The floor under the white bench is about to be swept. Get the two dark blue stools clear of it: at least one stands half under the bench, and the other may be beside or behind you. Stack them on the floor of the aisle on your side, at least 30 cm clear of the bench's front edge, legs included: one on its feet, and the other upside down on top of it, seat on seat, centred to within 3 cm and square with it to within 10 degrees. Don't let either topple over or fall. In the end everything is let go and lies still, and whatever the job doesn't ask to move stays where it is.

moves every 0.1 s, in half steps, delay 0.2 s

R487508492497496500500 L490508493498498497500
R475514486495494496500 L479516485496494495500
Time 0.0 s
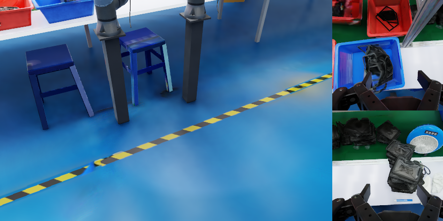C541 R526575801480587546592500540088 L362579721482589541591499542087

R456530458488484494500 L463532460492486489500
R446538438484478492500 L456542441488480484500
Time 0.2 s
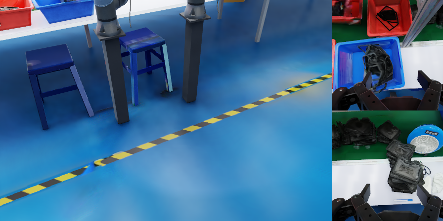C541 R525576799479587544591500542088 L361581720483590540590498543087

R437554402477470489500 L451562410483472473500
R436564383474468485500 L449574394482468469500
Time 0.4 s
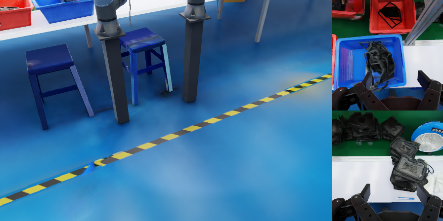C541 R519581792479591537587500550088 L356585713486593535586494550087

R447578368472466479500 L454584377481464461500
R454582367472466476500 L462588374483466460500
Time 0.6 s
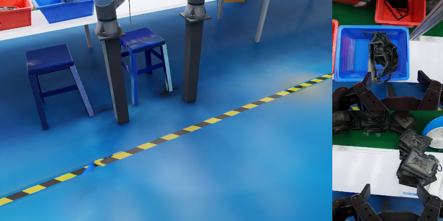C541 R513587781481594527581500558088 L352592703492596528579489560087

R468592369475468469500 L472592371488466454500
R474596370477470462500 L476594371493468450500
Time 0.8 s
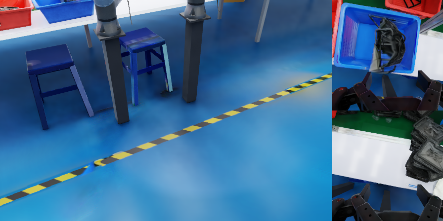C541 R510592772484597519576500565088 L349598695500597524573484567087

R484604377484474455500 L485598372504468445500
R486608384490476450500 L490600376510470443500
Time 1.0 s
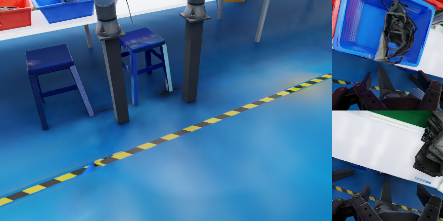C541 R507603758497600509567495574088 L346608680516596522559473576087

R487618395502478446500 L493608383524472442500
R486622404512480442500 L492610389533472443500
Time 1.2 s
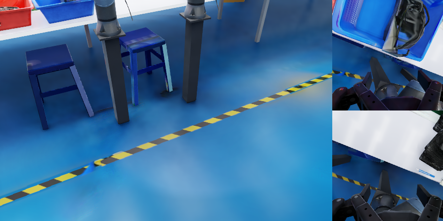C541 R506613747512599507560487579088 L346618669530591529546460579087

R482630411530480443500 L491618400548470450500
R478632419540480446500 L487620408557468456500
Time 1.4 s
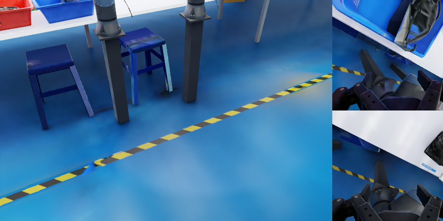C541 R505622741525596510554477581088 L345625661540584538534448578087

R472636426552476456500 L479626421563466468500
R469636431558474464500 L474628427565464477500
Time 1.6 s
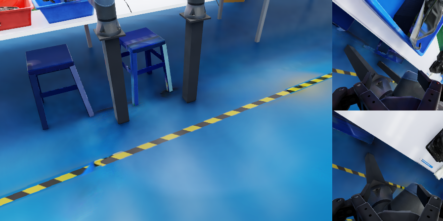C541 R503633733540588523543459580088 L344636653546570555518432571087

R468638434565468477500 L468636439563462488500
R468640437565464484500 L465638446560460493500
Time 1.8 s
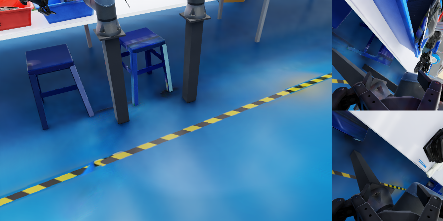C541 R500646727548577541531441575088 L342647646544553572505418557087

R472642441564458495500 L461644454553458501500
R476644443560456500500 L459646458548456504500
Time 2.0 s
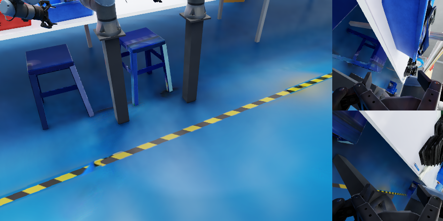C541 R497658721546564561519425564088 L339660641536536586496408540087

R484646447555450507500 L458652464540454507500
R486646451549448509500 L458652467534454509500
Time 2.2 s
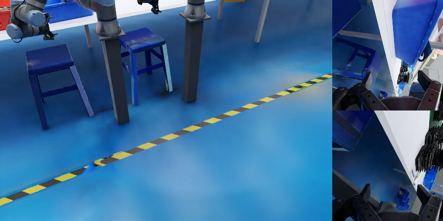C541 R495671716537550578511414550088 L335673637523522595493403524087

R489648456543442511500 L460654470526456511500
R493650460538440511500 L460656470523458511500
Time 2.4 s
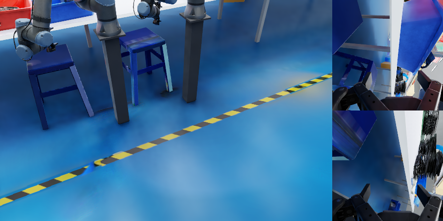C541 R493688710518535592505406534088 L330690633505510599493401510087

R495652469534436512500 L461656471516458508500
R497654475531434512500 L461656471510458507500
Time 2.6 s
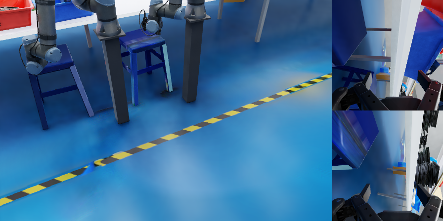C541 R493698707503526596503404526088 L328700631495504600495400504087

R493654483529430509500 L460652470505460506500
R489656488525430507500 L458650464502462506500
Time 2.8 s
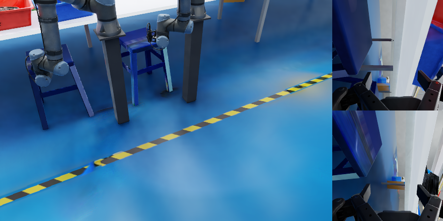C541 R492712705483516597503402517088 L324715629481500598497400499087

R481636494521436502500 L460630463501468504500
R480620497518444501500 L464610465497474502500
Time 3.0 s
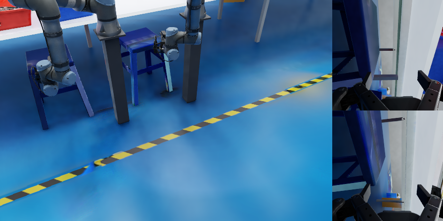C541 R491726703461508592501400509088 L320728626470499595499400498087

R480580500512462499500 L469570481497484500500
R481556504509474498500 L474546495497490500500
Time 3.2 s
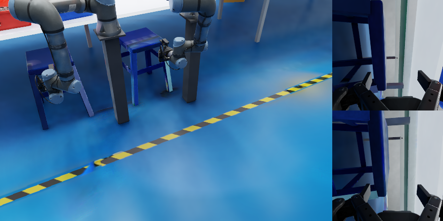C541 R489739703442502582501400503088 L316740622460499592500400499087

R488522504503490498500 L485520504
R494510502 L494510502
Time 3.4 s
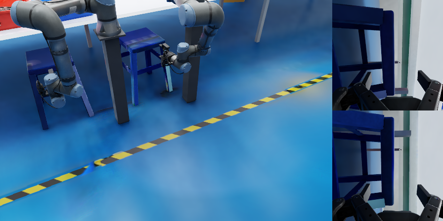C541 R488743704437500578500400501088 L314744621458500591499400500087

hold
hold
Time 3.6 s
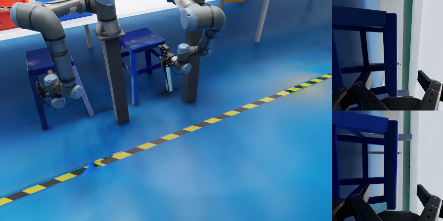C541 R487744704436500577500400500088 L314744622457500590500400500087

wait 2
R494500509 L498500511
R489500518 L497500522
R473500540 L490500550
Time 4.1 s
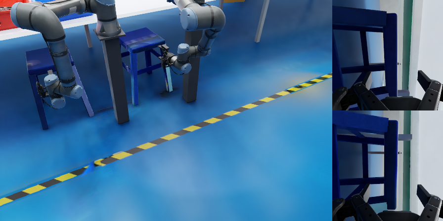C541 R487744704436500577500400500088 L313744622457500590500400500087

R460498557 L484498566
R444498576501498502500 L474498589
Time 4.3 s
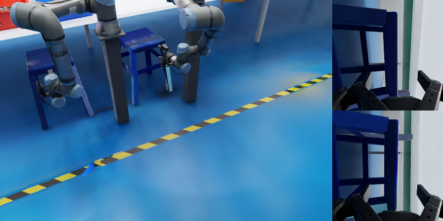C541 R484744708436501577500400501088 L312744627457500590500400500087

R436498585 L466498595
R436500582 L460500594
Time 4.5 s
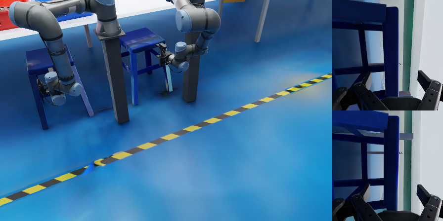C541 R481744712436501577500400500088 L311744632457500590500400500087

R443500574 L463500585
R454500559 L470500567
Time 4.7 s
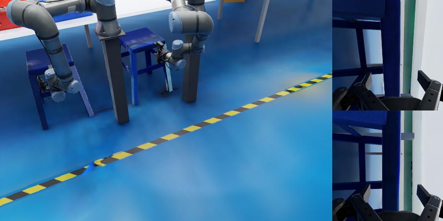C541 R475744720435500576500400500088 L307744641457500590500400500087

R461500551 L474500556
R470500537500500500460 L481500541500498500460
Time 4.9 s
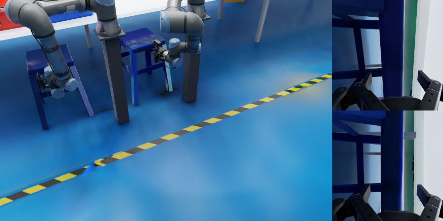C541 R470744726435500576500400500088 L304744648457500590500400500087

R479500528500500500460 L485500534500498500460
R489500516500500500460 L493500518500498500460
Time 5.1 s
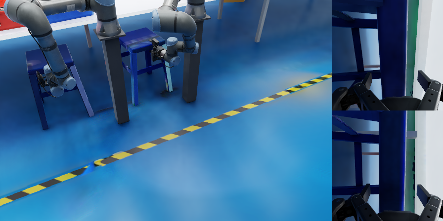C541 R467744730435500576500400500079 L302744653457500590500400500079

R495500506500500500460 L497500510500500500460
R498500501500500500460 L500500503502500499460
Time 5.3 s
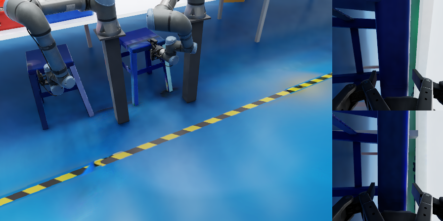C541 R466744731435500576500400500052 L301744654457500590500400500051

R498498501500500500460 L500498503502500499460
R498500501500500500460 L501498502502500499460
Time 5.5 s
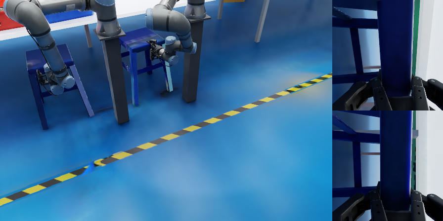C541 R465744731435500576500400500047 L301744654457500590500400500046

R498500501500500500460 L501498502500500500460
hold
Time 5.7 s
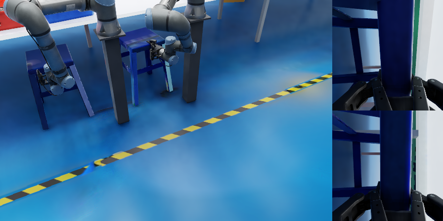C541 R465744731435500576500400500047 L301744654457500590500400500046

hold
hold
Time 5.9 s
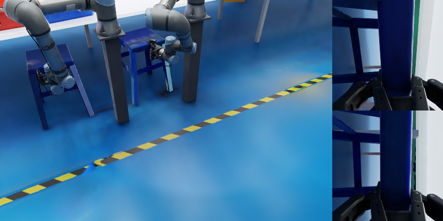C541 R465744731435500576500400500047 L301744655457500590500400500046

R501492502503500500490 L500492500
R501486502 L500486500503500500490
R500472497507500502490 L504472495507500502490
R500464493506500505490 L506466491508500504490
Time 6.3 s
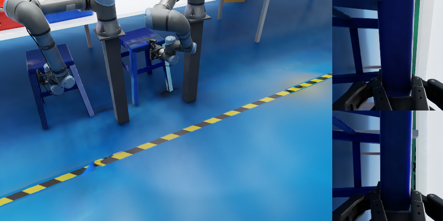C541 R465743731435499576500400499047 L301743655457499590500400499046

R503462468506500505490 L529460459505494504490
R506468444 L549460432501490502490
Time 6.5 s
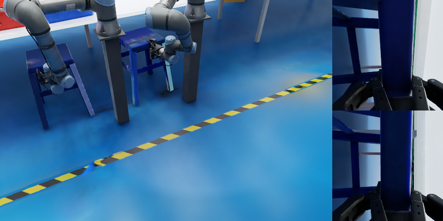C541 R465740731435497576502400497047 L302740654457496590501400496046

R510472420 L575468402500486500490
R513478413 L581480395500486500490
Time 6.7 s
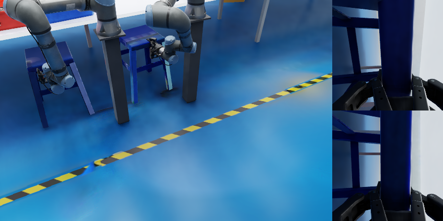C541 R466737725435495576503400496047 L307736647453496588502400496046

R519486409 L589492389500484500490
R522490412 L592496389500482500490
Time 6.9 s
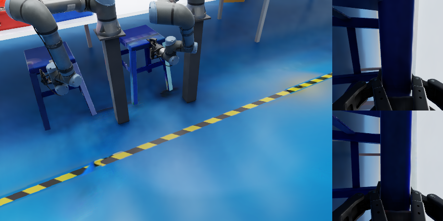C541 R467735719435495576503400496047 L313735639450496587502400496046

R526494414 L595500393500480500490
R527496415 L596500394500480500490
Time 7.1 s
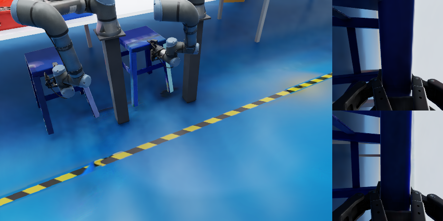C541 R469734711435495576503400496047 L321734629446496584502400496046

R531498417502498499490 L597500399500480500490
R533498421 L599500399500480500490
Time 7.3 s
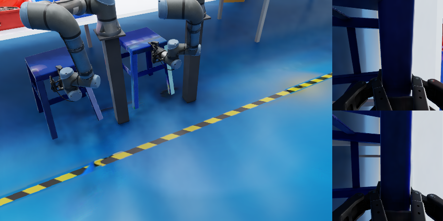C541 R471734703435495576503400496047 L330734619440496580502400497046

R537498423 L601500398500478500490
R540500426500498500490 L603500397500478500490
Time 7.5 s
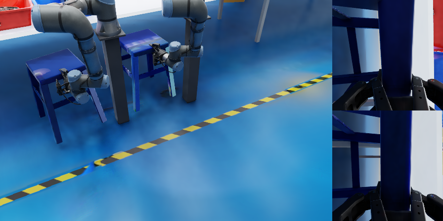C541 R474734696435495576503400496047 L338734610435496576503400497046

R544498428 L603498401500476500490
R545498429500496500490 L605498403500476500490
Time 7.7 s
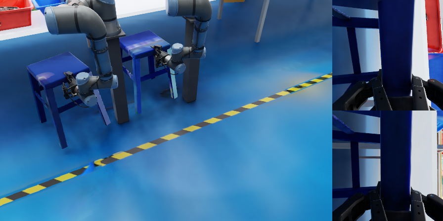C541 R477734689435495576503400496047 L348734601430496571503400497046

R549498432 L606498404500474500490
R550498433500494500490 L609498405500474500490
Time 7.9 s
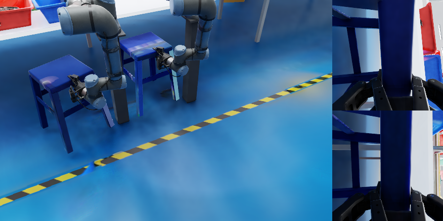C541 R481734683434496575503400496047 L357734592425496566503400497046

R552498439 L611500408501472502490
R554498438500494500490 L612498409501472502490
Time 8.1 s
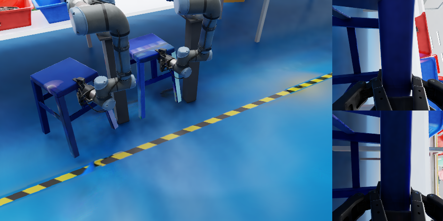C541 R486734677433496574503400497047 L367734583420496560503400498046

R556498441502496499490 L613500411501472502490
R557496443502494499490 L611498415500472500490
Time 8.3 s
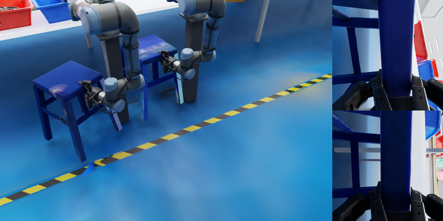C541 R490734671432496573503400497047 L377734575415496552504400498046

R558496447503492500490 L616500414500470500490
R558498450501492502490 L615498417500470500490
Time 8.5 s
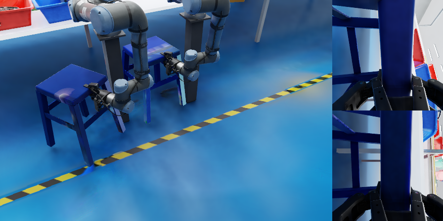C541 R496734666430496572502400497047 L387734567411496545504400498046

R560498453500492500490 L619500415500468500490
R559498459500492500490 L617498419501468502490
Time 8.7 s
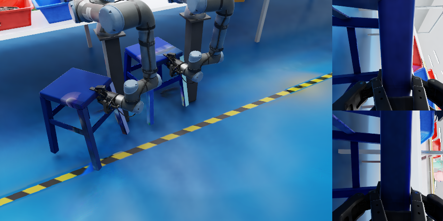C541 R501734661428495570503400496047 L398734559407496536504400499046

R561496458500490500490 L617500419501466502490
R559498459501488502490 L618500420501466502490
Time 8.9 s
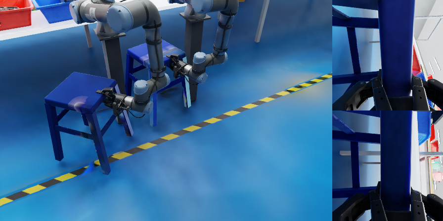C541 R506734657427496568503400497047 L409734552404496526504400499046

R557498463500488500490 L619500422500466500490
R557498466500488500490 L619500422500464500490
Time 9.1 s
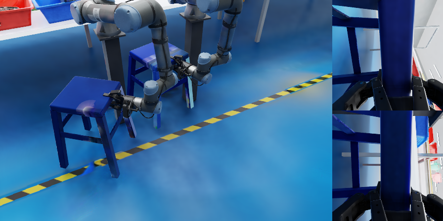C541 R513734652424496565503400497047 L422734543401496513504400499046

R553496471500488500490 L619500422500464500490
R552496469501486502490 L620502421501464502490
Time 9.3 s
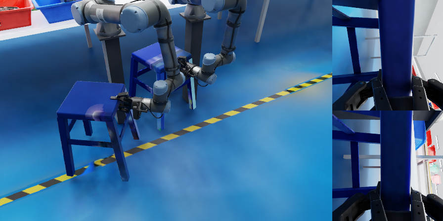C541 R518734649421496562503400497047 L433734535400496502504400500046

R545496474501484502490 L620502421501464502490
R543498473501482502490 L620500421501464502490
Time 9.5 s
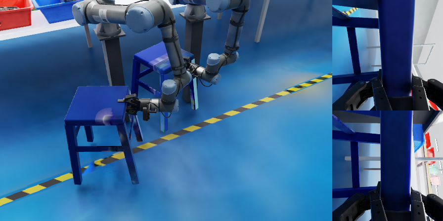C541 R522734646419496558503400498047 L444734528400496491504400500046

R536498481500482500490 L620500421500462500490
R533498481500482500490 L620500421500462500490
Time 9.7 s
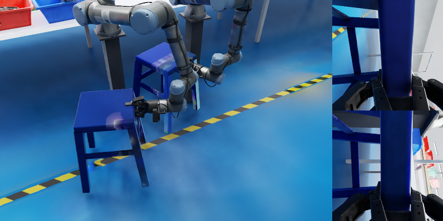C541 R525734645416496555504400498047 L452734523402496482504400500046

R524502485500480500490 L619502419500462500490
R520506483501478502490 L620502416500464500490
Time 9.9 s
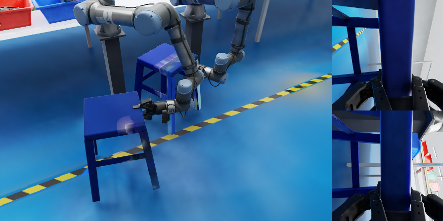C541 R528734643414496550504400498047 L463734515404496471504400501046

R511510484501476502490 L619502415500464500490
R503510490501478502490 L617502416498464501490
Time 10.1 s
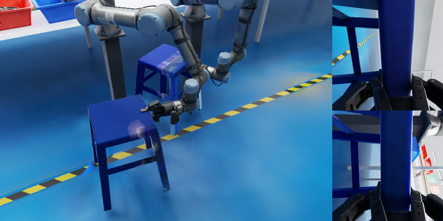C541 R530735641410496544503400499047 L474734508408496460504400501046

R496514491500478500490 L604512423498468501490
R491514494500480500490 L595522430500472500490
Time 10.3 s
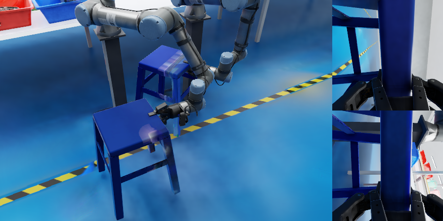C541 R531736640407496536504400499047 L487734498415496448504400502046

R490516497501484502490 L565530450500480500490
R490516500501490502490 L545530464500484500490
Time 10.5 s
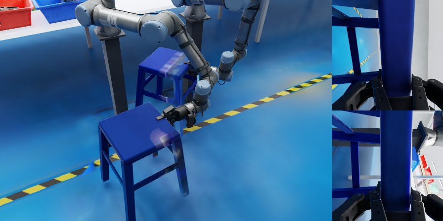C541 R531737639405496531504400499047 L493735494419496442504400503046

R494518502 L521528485500492500490
R496520501 L511526492
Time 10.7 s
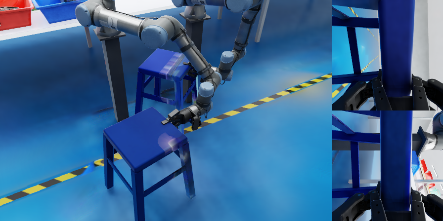C541 R530739639404496528504400499047 L498738490422496438503400503046

R498520501502500499490 L504522499
R498518501 L502520499
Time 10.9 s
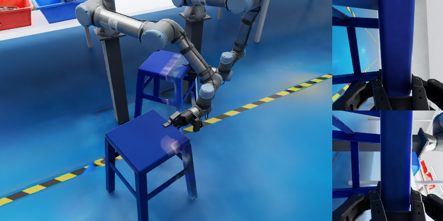C541 R530741639404496527504400499047 L499741489423496437503400502046

R498516501500500497490 L500516500
R498516504 L500516500502500499490
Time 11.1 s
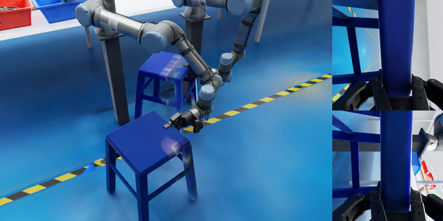C541 R530742639404496527503400499047 L500742489423496437503400502046

R498510504 L500510500
R498504504 L500506500
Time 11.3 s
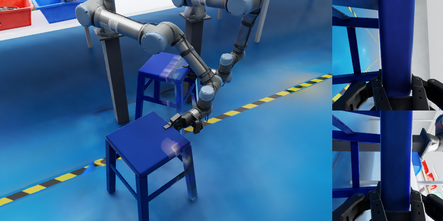C541 R530743639404497527503400499047 L500743489423496437503400502046

L502498499
L502498499
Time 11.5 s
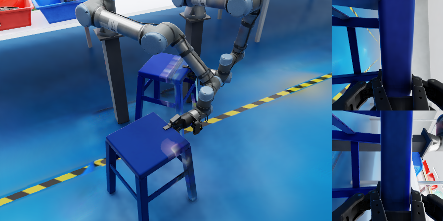C541 R529744639404497527503400499047 L499744489423497437503400502046

L502498499
L503498498
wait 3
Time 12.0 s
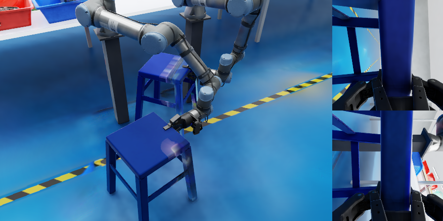C541 R530744639404497527503400499047 L500744489423497436503400502046

hold
R500500500500500500540 L498500501500500500540
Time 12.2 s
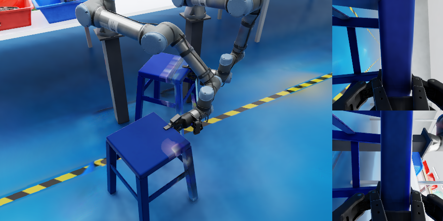C541 R529744639404497527503400499047 L500744489423497436503400502046

R502500499500500500540 L500500503500500500540
R502500499500500500540 L501500502500500500540
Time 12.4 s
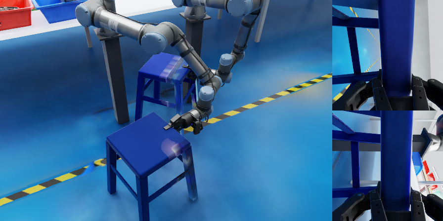C541 R529744639404497527503400499051 L500744489423497436503400502050

R502500499500500500534 L503500500500500500533
R516502495500498500522 L513502510500500500522
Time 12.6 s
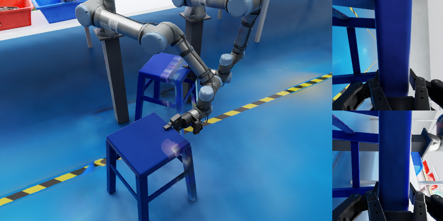C541 R530744639404497527503400499066 L500744489423497437503400502066

R530502490500498500510 L521504522500500500510
R563502481 L549506543
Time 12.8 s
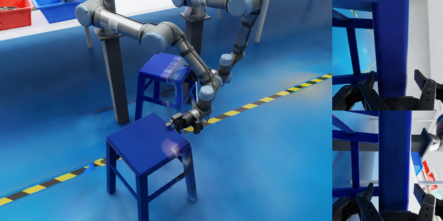C541 R530744639404497527503400499088 L500743489423497437503400502088

R584502475 L567506557
R609502476504502499500 L572494594500514493500
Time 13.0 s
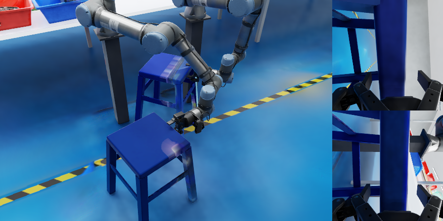C541 R534744638404497527503400498088 L504744492423497437502400502088

R614500483510504497500 L560480618496528485500
R593496501522504493500 L514470644500554473500
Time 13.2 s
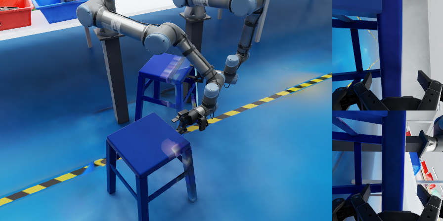C541 R543745635404496527503400498088 L511744499422497438502400502088

R565496514528504491500 L481466649503568463500
R539494526533506491500 L451474653512578456500
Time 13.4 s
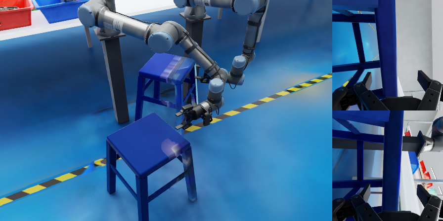C541 R553744635404497528501400493088 L514741511414502449495400504088

R533496525533506491500 L447484651515578454500
R523498528536506491500 L442496647525576454500
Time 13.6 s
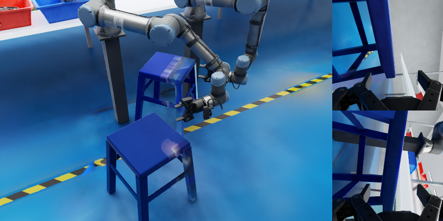C541 R557744637404496529499402482088 L510738525405516472482402504088

R520500527536506491500 L441498648530574453500
R516504528537506493500 L440500644536568451500
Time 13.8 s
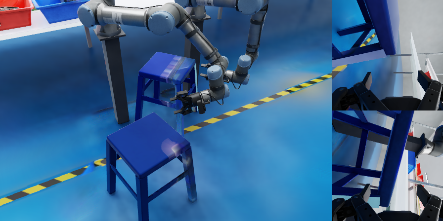C541 R560744640405495531494405469088 L503738542406535503465406503088

R516506528538506494500 L437498644538566450500
R516510525541506495500 L430494637542562449500
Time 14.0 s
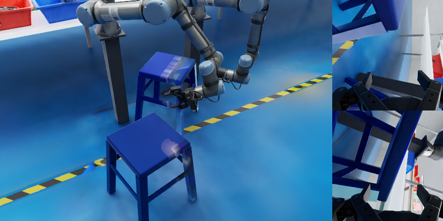C541 R561744642405494532492408461088 L499738553413544522455411502088

R515512524541506495500 L424490633545562449500
R518518521544506495500 L411488628549558449500
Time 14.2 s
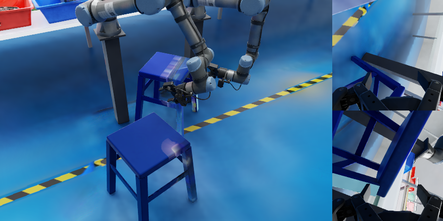C541 R562745645406491533489416447088 L491738568432554549439421501088

R520524520546506495500 L404490623549556449500
R526534518550508498500 L392498613553552451500
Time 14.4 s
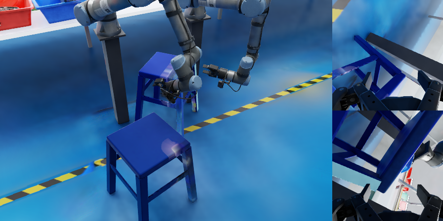C541 R563746647406489533487422439088 L485737577446555564430429502088

R527542517552508496500 L386508604554552452500
R534556515555510497500 L381538588561548455500
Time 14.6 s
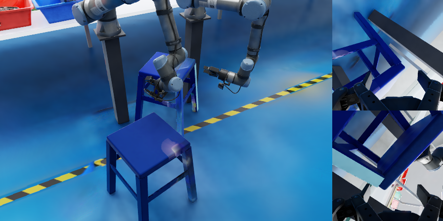C541 R566749648407485533485432428088 L476736588467550580420440504088

R535564514559510496500 L381562578564548455500
R532572513559512496500 L397598556566544458500
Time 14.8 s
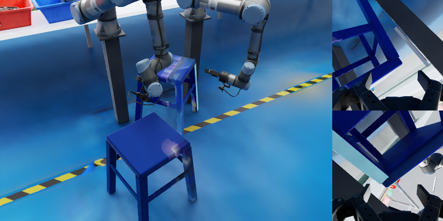C541 R569755650408479533481450416088 L463740598491533594411454508088

R526574515558514494500 L411616544566542458500
R518576521554516492500 L437634526559540456500
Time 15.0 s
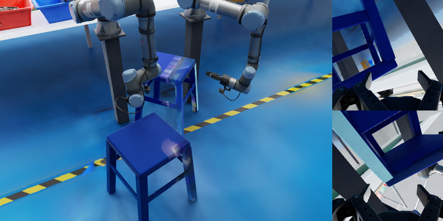C541 R572760651409475532479462410088 L455745602504518598408462511088

R512574523554516490500 L453634517554542455500
R502562526547514490500 L484616505539540461500
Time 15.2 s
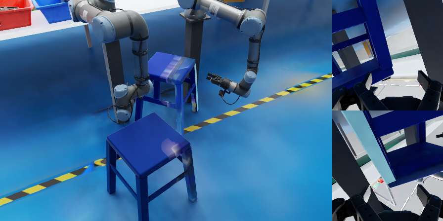C541 R574767652410472532473479406088 L449757605518496598405472516088

R493552525542514489500 L500596500529536469500
R485532524528510491500 L516558501516526478500
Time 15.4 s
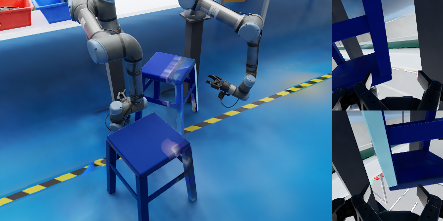C541 R574773655410470531468496405088 L446769605529479593405482525088

R480518520518508491500 L519538506509518486500
R486506511506504495500 L513512508502508493500
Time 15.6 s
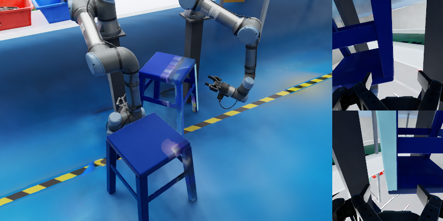C541 R573777657410469532465507407088 L448776604536471589407488534088

R494502505 L506508505
R505500496
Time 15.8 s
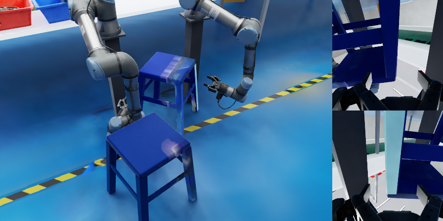C541 R571777659410469532463510408088 L450777605538469587408490537088

R503500498
R503500498
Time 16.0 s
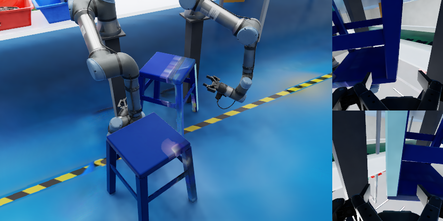C541 R571777659410470532463510408088 L450777605538469587408490537088

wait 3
R496496501 L503498510
R490494503 L506494518
R476488508 L513488535
R468484511500502500500 L521484542498502501500
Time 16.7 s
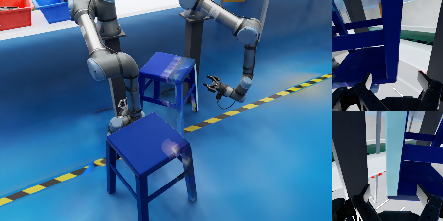C541 R570777659410470532463510408088 L450777607538469587408490537088

R453478517 L530478560
R445478520499504498500 L532474571498504501500
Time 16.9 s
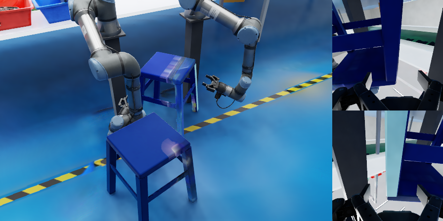C541 R568775660410470533463510408088 L451776611538469587408490537088

R438478524 L532474571
R438480524 L529476563
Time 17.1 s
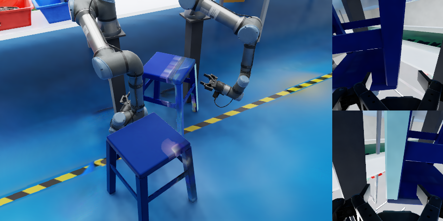C541 R563773661411470533462510408088 L454774617539470587408490538088

R445482520 L527480550
R451484519 L523482545
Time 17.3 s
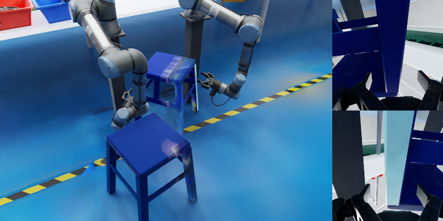C541 R557772663411470534461510408088 L457772623540470587408490539088

R465488513500500500467 L519486533500500500467
R471490511500500500467 L515488526500500500467
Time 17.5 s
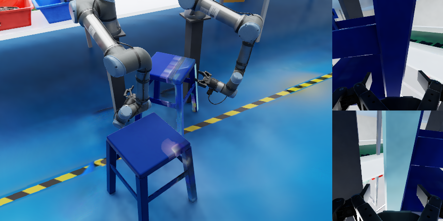C541 R553770665411470534461510408088 L459770628540470587408490539088

R485496506500500500468 L507492512500500500468
R492498503500500500483 L504496505500500500484
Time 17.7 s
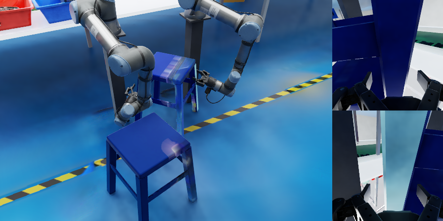C541 R550769666411470534461510408072 L460769630540470587408490539071

R497500500500500500492 L502498499500500500493
R497500500500500500494 L502498499500500500494
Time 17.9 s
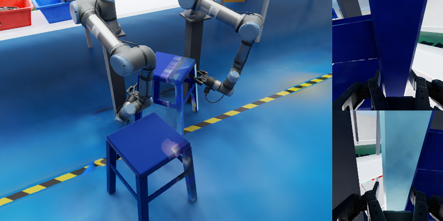C541 R549769667411470534461510408055 L460769631540470587408490539054

R497500500500500500488 L503498500500500500488
R498500501500500500493 L503498500500500500493
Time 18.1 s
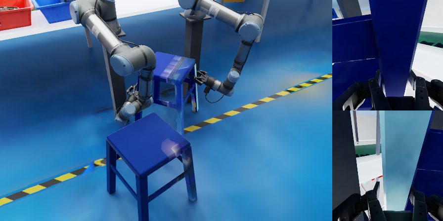C541 R549769666411470534461510408049 L461769631540470587408490539049

R498500501500500500460 L501498502500500500460
R498500501500500500460 L500498500500500500460
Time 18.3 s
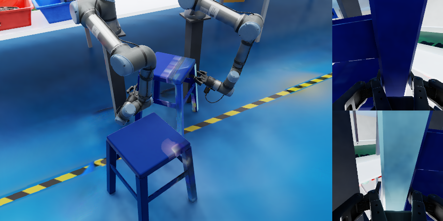C541 R549769666411470534461510408044 L461769631540470587408490539043

R498500501500500500460 L500498500500500500460
R498500501500500500460 L500498500500500500460
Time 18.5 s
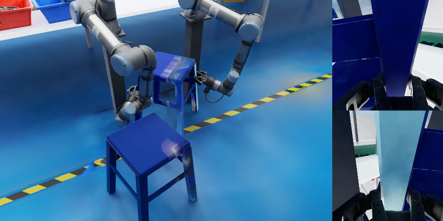C541 R549769667411470534461510408044 L461769631540470587408490539043

hold
hold
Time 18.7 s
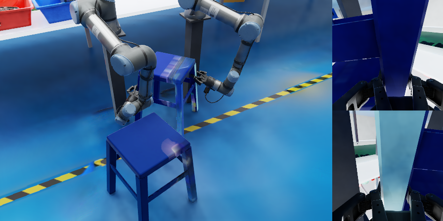C541 R549769667411471534461510408044 L461768631540470587408490539043

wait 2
R500488500 L500490500
R500476500 L500478500
R500452500 L502454499
R502436499 L502438499
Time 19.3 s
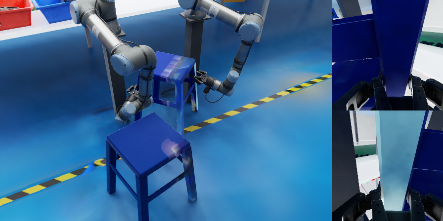C541 R549766667411471534461510408044 L461766631540470587408490539043

R504416495494500499490 L502416499493500498490
R505408494488502497490 L503404498486500495490
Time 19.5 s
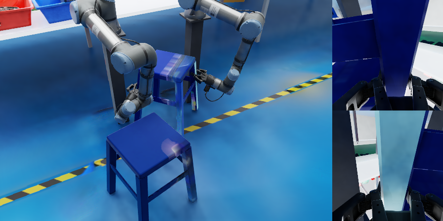C541 R549762667411471534461510408044 L461761631540470587408489539043

R509396488478502494490 L505388496477502492490
R514392485471502491490 L508382494471502491490
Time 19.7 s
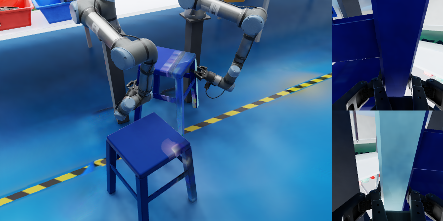C541 R549752666411473536461506408044 L461751631540474588408493539043

R518394477466502491490 L513382490466504491490
R520400473464502492490 L513388488464504492490
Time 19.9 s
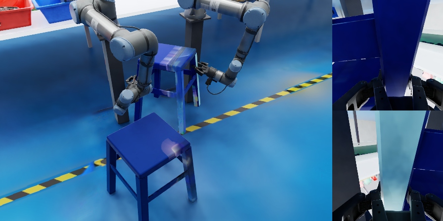C541 R550744665410477538461501408044 L462743631540479589408498540043

R521408467463504490490 L514394485464504492490
R520410463463504490490 L513396480464504492490
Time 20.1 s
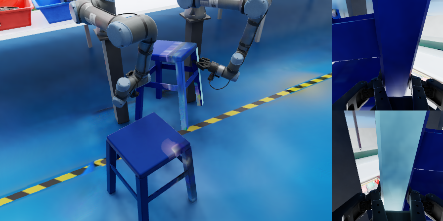C541 R552735663410484541460492409044 L463732630540488591409506541043

R522414456460504490490 L517400475461504491490
R524414452458504491490 L517400473458504491490
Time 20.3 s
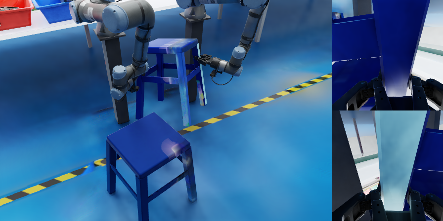C541 R554725659410494544458480412044 L464721627541500591410515541043

R526412441453504490490 L517400465453504490490
R526410434450504490490 L516396458452504489490
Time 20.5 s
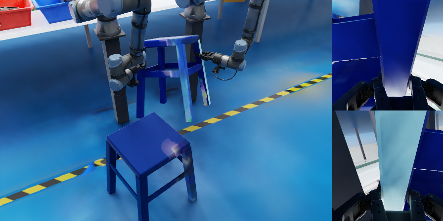C541 R556718655411503545456470415044 L466712625543511590411523539043

R526410421446504488490 L516396451447504489490
R526410414444504489490 L517396445446504490490
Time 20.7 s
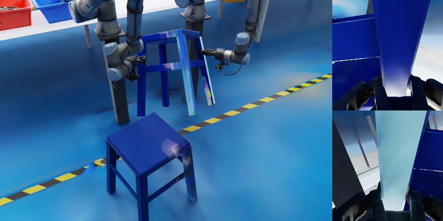C541 R558709648412513545454458422044 L468702621544524586413532536043

R525414399442504488490 L515400436442506488490
R525414392440504490490 L512404429440506490490
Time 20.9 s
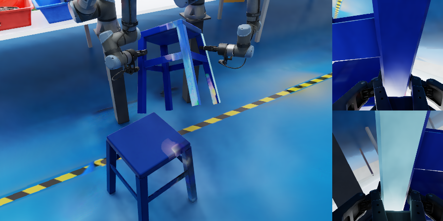C541 R560704643413521544452450428044 L469695617546534582414539532043

R521420380437506489490 L510412420439506488490
R519424374436506488490 L510416416437506489490
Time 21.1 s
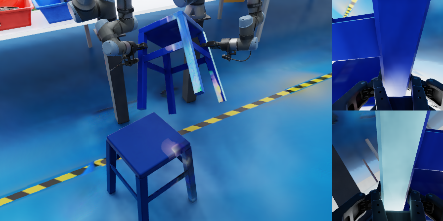C541 R562694631414534538449436442044 L470684609550550571416550524043

R514432368436506488490 L503428410438506491490
R511436367437504489490 L501432407438506491490
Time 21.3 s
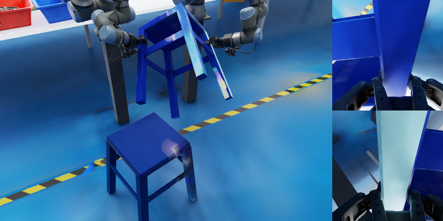C541 R563689622416542534446430453044 L471678603552558563418555517043

R506444361438504491490 L499442401441506491490
R504448360440506492490 L495450399441506491490
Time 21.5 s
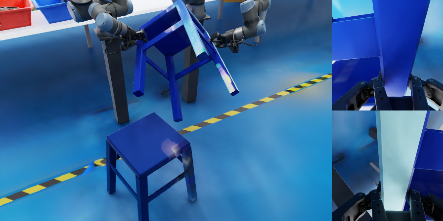C541 R564682607418552524443423472044 L471671593555569546420560505043

R498454357441506491490 L491460397442506493490
R496458356441506491490 L487464392441504491490
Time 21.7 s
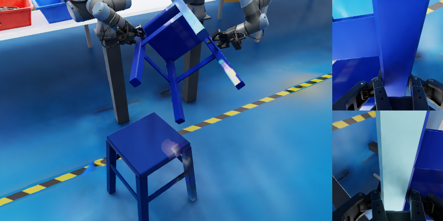C541 R564679598419557517441421484044 L471667586557574535422562498043

R491466353441504491490 L483474390442504493490
R488470352442504493490 L482478389442504493490
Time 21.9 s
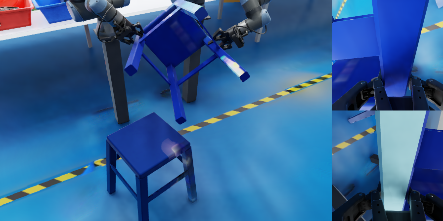C541 R564675582421562505438421503044 L469663574560578517423562485043

R482476351444504494490 L478488387445506493490
R479482354446504495490 L474494387446506495490
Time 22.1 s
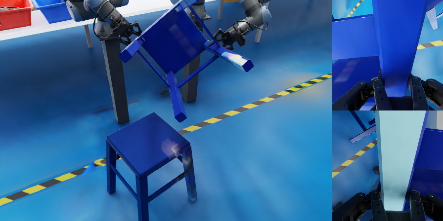C541 R562672569423563494437425518044 L468661564562578501425560474043

R474488357446504495490 L472502389449504495490
R474492360449504495490 L471504390450504497490
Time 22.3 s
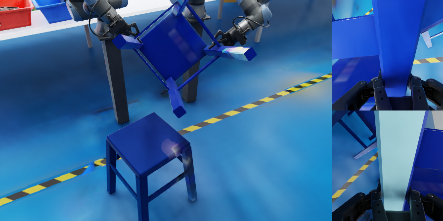C541 R561671559423563487436428528044 L466661556563577491425558468043

R470498365452504496490 L469512391453504497490
R468500367455504496490 L467516392455504496490
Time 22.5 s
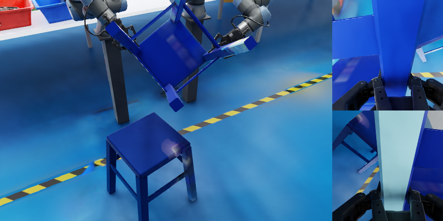C541 R558670543424561476435436542044 L463662544564573475425552458043

R465508369455504496490 L463522390455504496490
R461510367453504497490 L462526389455504496490
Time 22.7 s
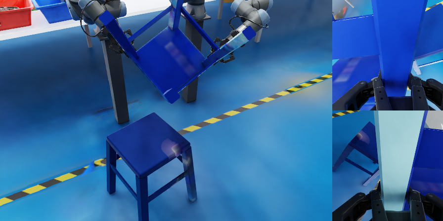C541 R555670531425558468435444551044 L460663535564568464425546452043

R457518368454504499490 L458534387456504498490
R455522369456504498490 L457538388456504498490
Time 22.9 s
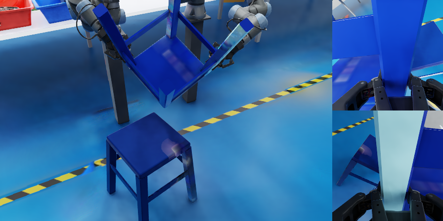C541 R551671519425553461435453560044 L456665524565561454425540447043

R451530370457504499490 L453546386456504498490
R450534372457504499490 L452552389456504498490
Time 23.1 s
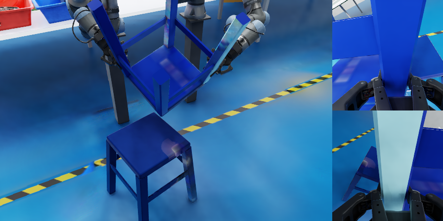C541 R547673508425548455436462566044 L452669514564554446425532443043

R447546375460504500490 L449562388459504498490
R444550377460504500490 L448568389460504500490
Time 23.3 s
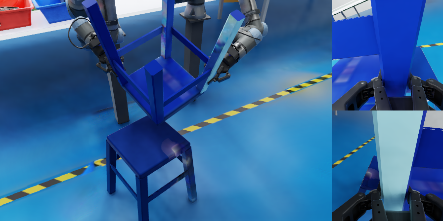C541 R544676499425544451436469570044 L449672507564547440424527440043

R445560389466502501490 L449574398467504499490
R449560401470502500490 L452574409470504500490
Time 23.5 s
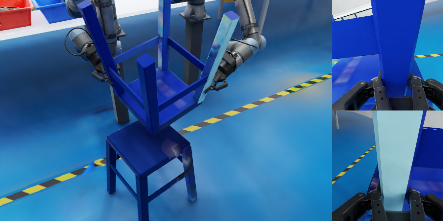C541 R540680488424538447437478574044 L444678497564539434424520438043

R454566422483502500490 L460572425482502499490
R460568433490502500490 L465572436490500500490
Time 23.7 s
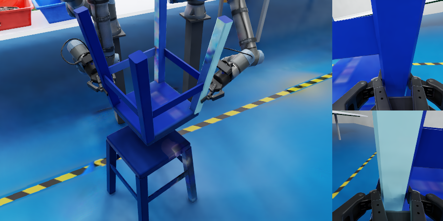C541 R535685478424532443437486576044 L440685488563533429423514438043

R468564454 L473564453
R475556463 L478560464
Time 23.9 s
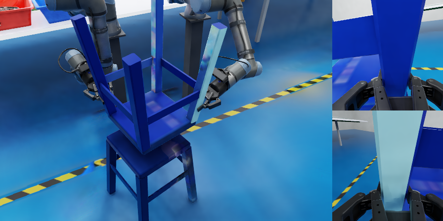C541 R532691472424530443437489577044 L437691482562529428423511438043

R483544480 L487544480
R486534485 L492536486
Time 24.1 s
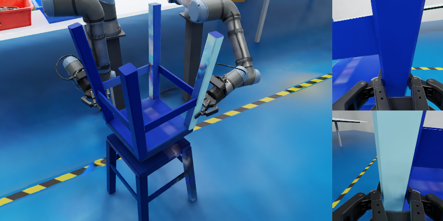C541 R530697468424530442437489577044 L434696478563530428423511437043

R494518495 L498518494
R495508496 L500510497
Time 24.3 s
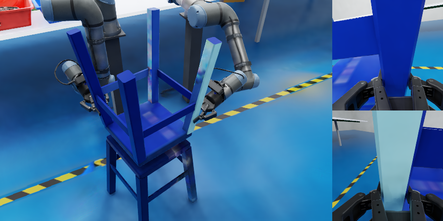C541 R529700466424529442437489577044 L433700476563530428423511437043

hold
hold
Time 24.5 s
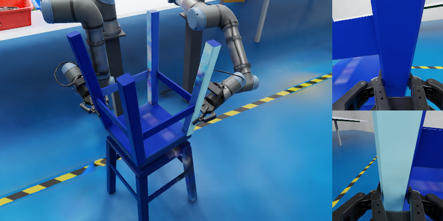C541 R528701466424530442437489577044 L433700476563530428423511438043

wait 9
R498504501 L501504502
R498508501 L503510500
R500512503499500498490 L503518500499498498490
R501514504498498497490 L503524498496498498490
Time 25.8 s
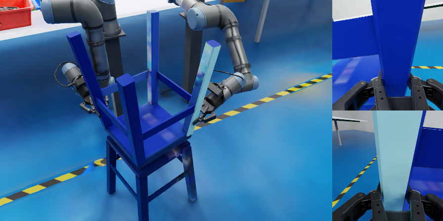C541 R528702466424530442437489577044 L433702476563530428423511438043

R502516506 L504526499
R501516504 L506524498496498498490
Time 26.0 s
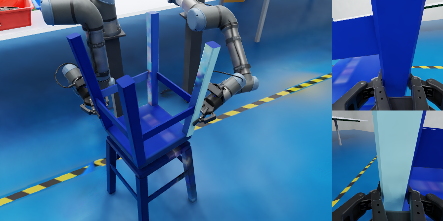C541 R529703466424530442437490577044 L433703476563529428423511437043

R500516503 L504520499
R498514501 L504516499
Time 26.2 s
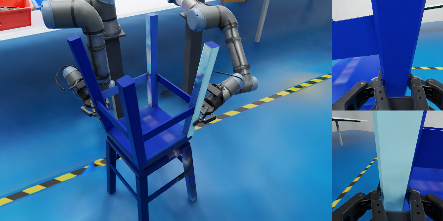C541 R529704467425530441436491577044 L434705476563528428423511437043

R497514502 L501512502
R497514502 L501512502
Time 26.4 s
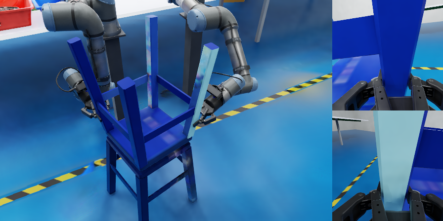C541 R529706467425530441436491577044 L434707476564527428423511437043

R497512502 L501512502
R497510500 L503510500
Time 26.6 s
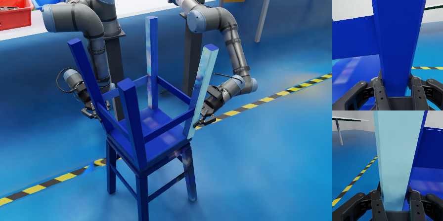C541 R529707467425530441436491577044 L434708476564527428423511437043

R497506500 L503506500
R498504501
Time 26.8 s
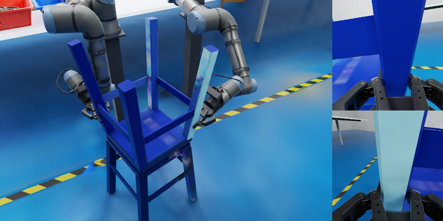C541 R529708467425530441436491577044 L434709476564527428423511436043

hold
hold
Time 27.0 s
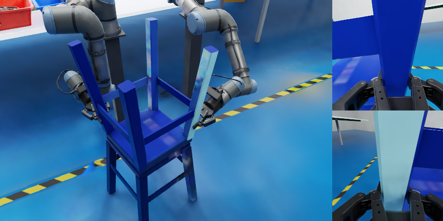C541 R529708467425530441436491577044 L434710476564527428423511436043

hold
hold
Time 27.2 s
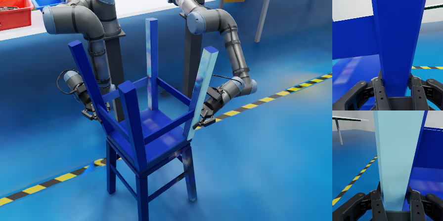C541 R529708467425530441436491577044 L434710476564527428423511436043

R498498501497500500540 L501500502500500500540
R498498501497500500540 L501500502500500500540
R500498503497500500540 L501500502500500500540
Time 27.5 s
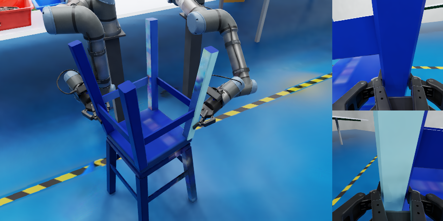C541 R529708467425530441436491577047 L434710476564527428424511436047

R501502502500500500537 L500500503502500499536
R509500506500500500525 L493498508502500499525
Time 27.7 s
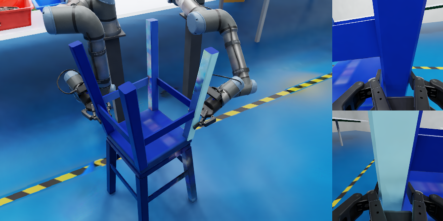C541 R528708467425530441437492577069 L434710476564527428424511436069

R516494508500500500513 L488496514500500500513
R532486523 L473488527
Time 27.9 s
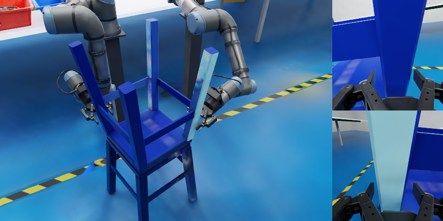C541 R529708468425530441437492577086 L434710476564527428424511436086

R544476532 L464482539
R559470543502500496500 L449476552505500504500
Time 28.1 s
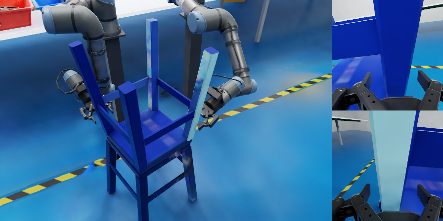C541 R532708470425530442437491577088 L431709479564527428424511436087

R566470546506500491500 L446476558508500507500
R568468549511500482500 L442476560517500517500
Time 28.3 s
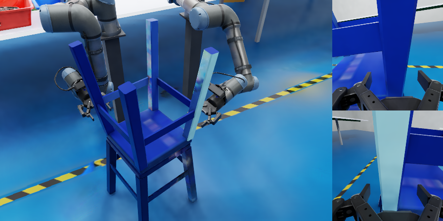C541 R537706474425531442437491577088 L427707484564529429424511436087

R566472548517500475500 L447478559524500522500
R563472545520500470500 L447478556529500526500
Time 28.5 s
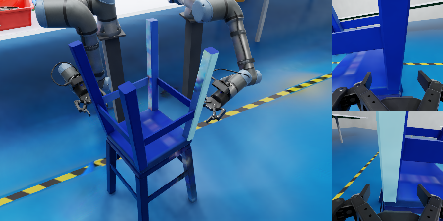C541 R543704479427538443436491577088 L422705490562536430423511437087

R562474544522500469500 L448480554529500526500
R561474542520500473500 L449480552524500522500
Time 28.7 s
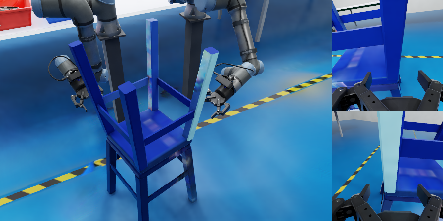C541 R547702482429546446436491576088 L418704494560545433423511438087

R558474542516500478500 L451480551520500520500
R547478533509498486500 L461484541511500512500
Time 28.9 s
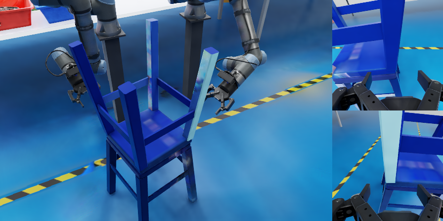C541 R553700487435557450435492576088 L413702500555556439422510439087

R535482524504498492500 L470488530508500507500
R518490511 L485494514
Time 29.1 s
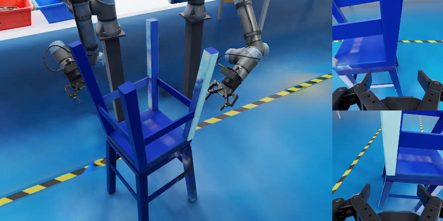C541 R557698489437561452435492575088 L410700503553560441421509439087

R511494504 L494496505
R503496500
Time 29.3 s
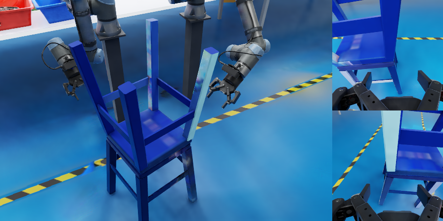C541 R559698491438562452434493575088 L408700505553561441421509439087

R502496499
R502496499
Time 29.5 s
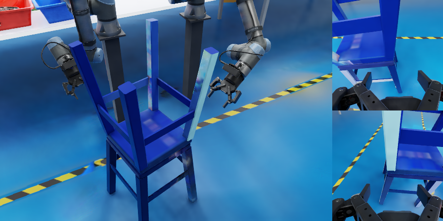C541 R559698491438562452434493575088 L408700505553561441421509439087

hold
hold
hold
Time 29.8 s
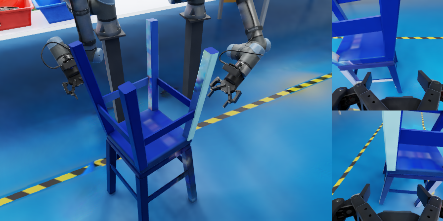C541 R559697491438562451434493575088 L408700505553561441421509439087

hold
hold
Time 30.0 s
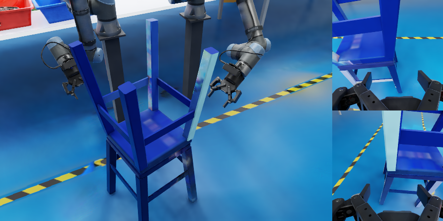C541 R559697491438562451434493575088 L408700505553561441421509439087

hold
hold
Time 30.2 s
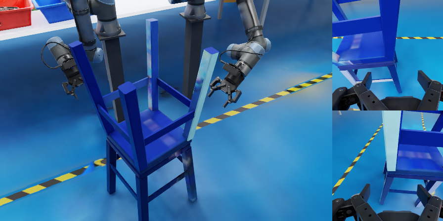C541 R559697491438562451434493575088 L408700505553561441421509439087

hold
hold
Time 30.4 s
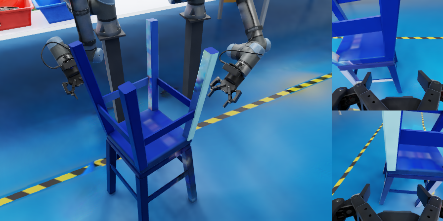C541 R559697491438562451434493575088 L408700505553561441421509439087

hold
hold
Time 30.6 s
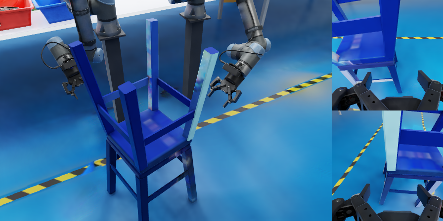C541 R559697491438562451434493575088 L408700505553561441421509439087

hold
hold
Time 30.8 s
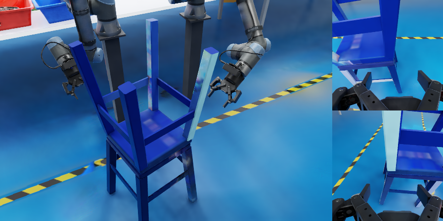C541 R559697491438562451434493575088 L408700505553561441421509439087

hold
hold
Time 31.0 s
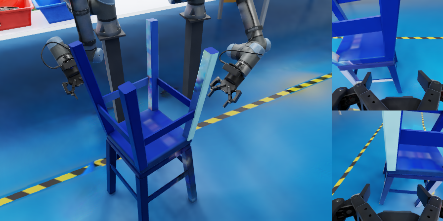C541 R559697491438562451434493575088 L408700505553561441421509439087

done
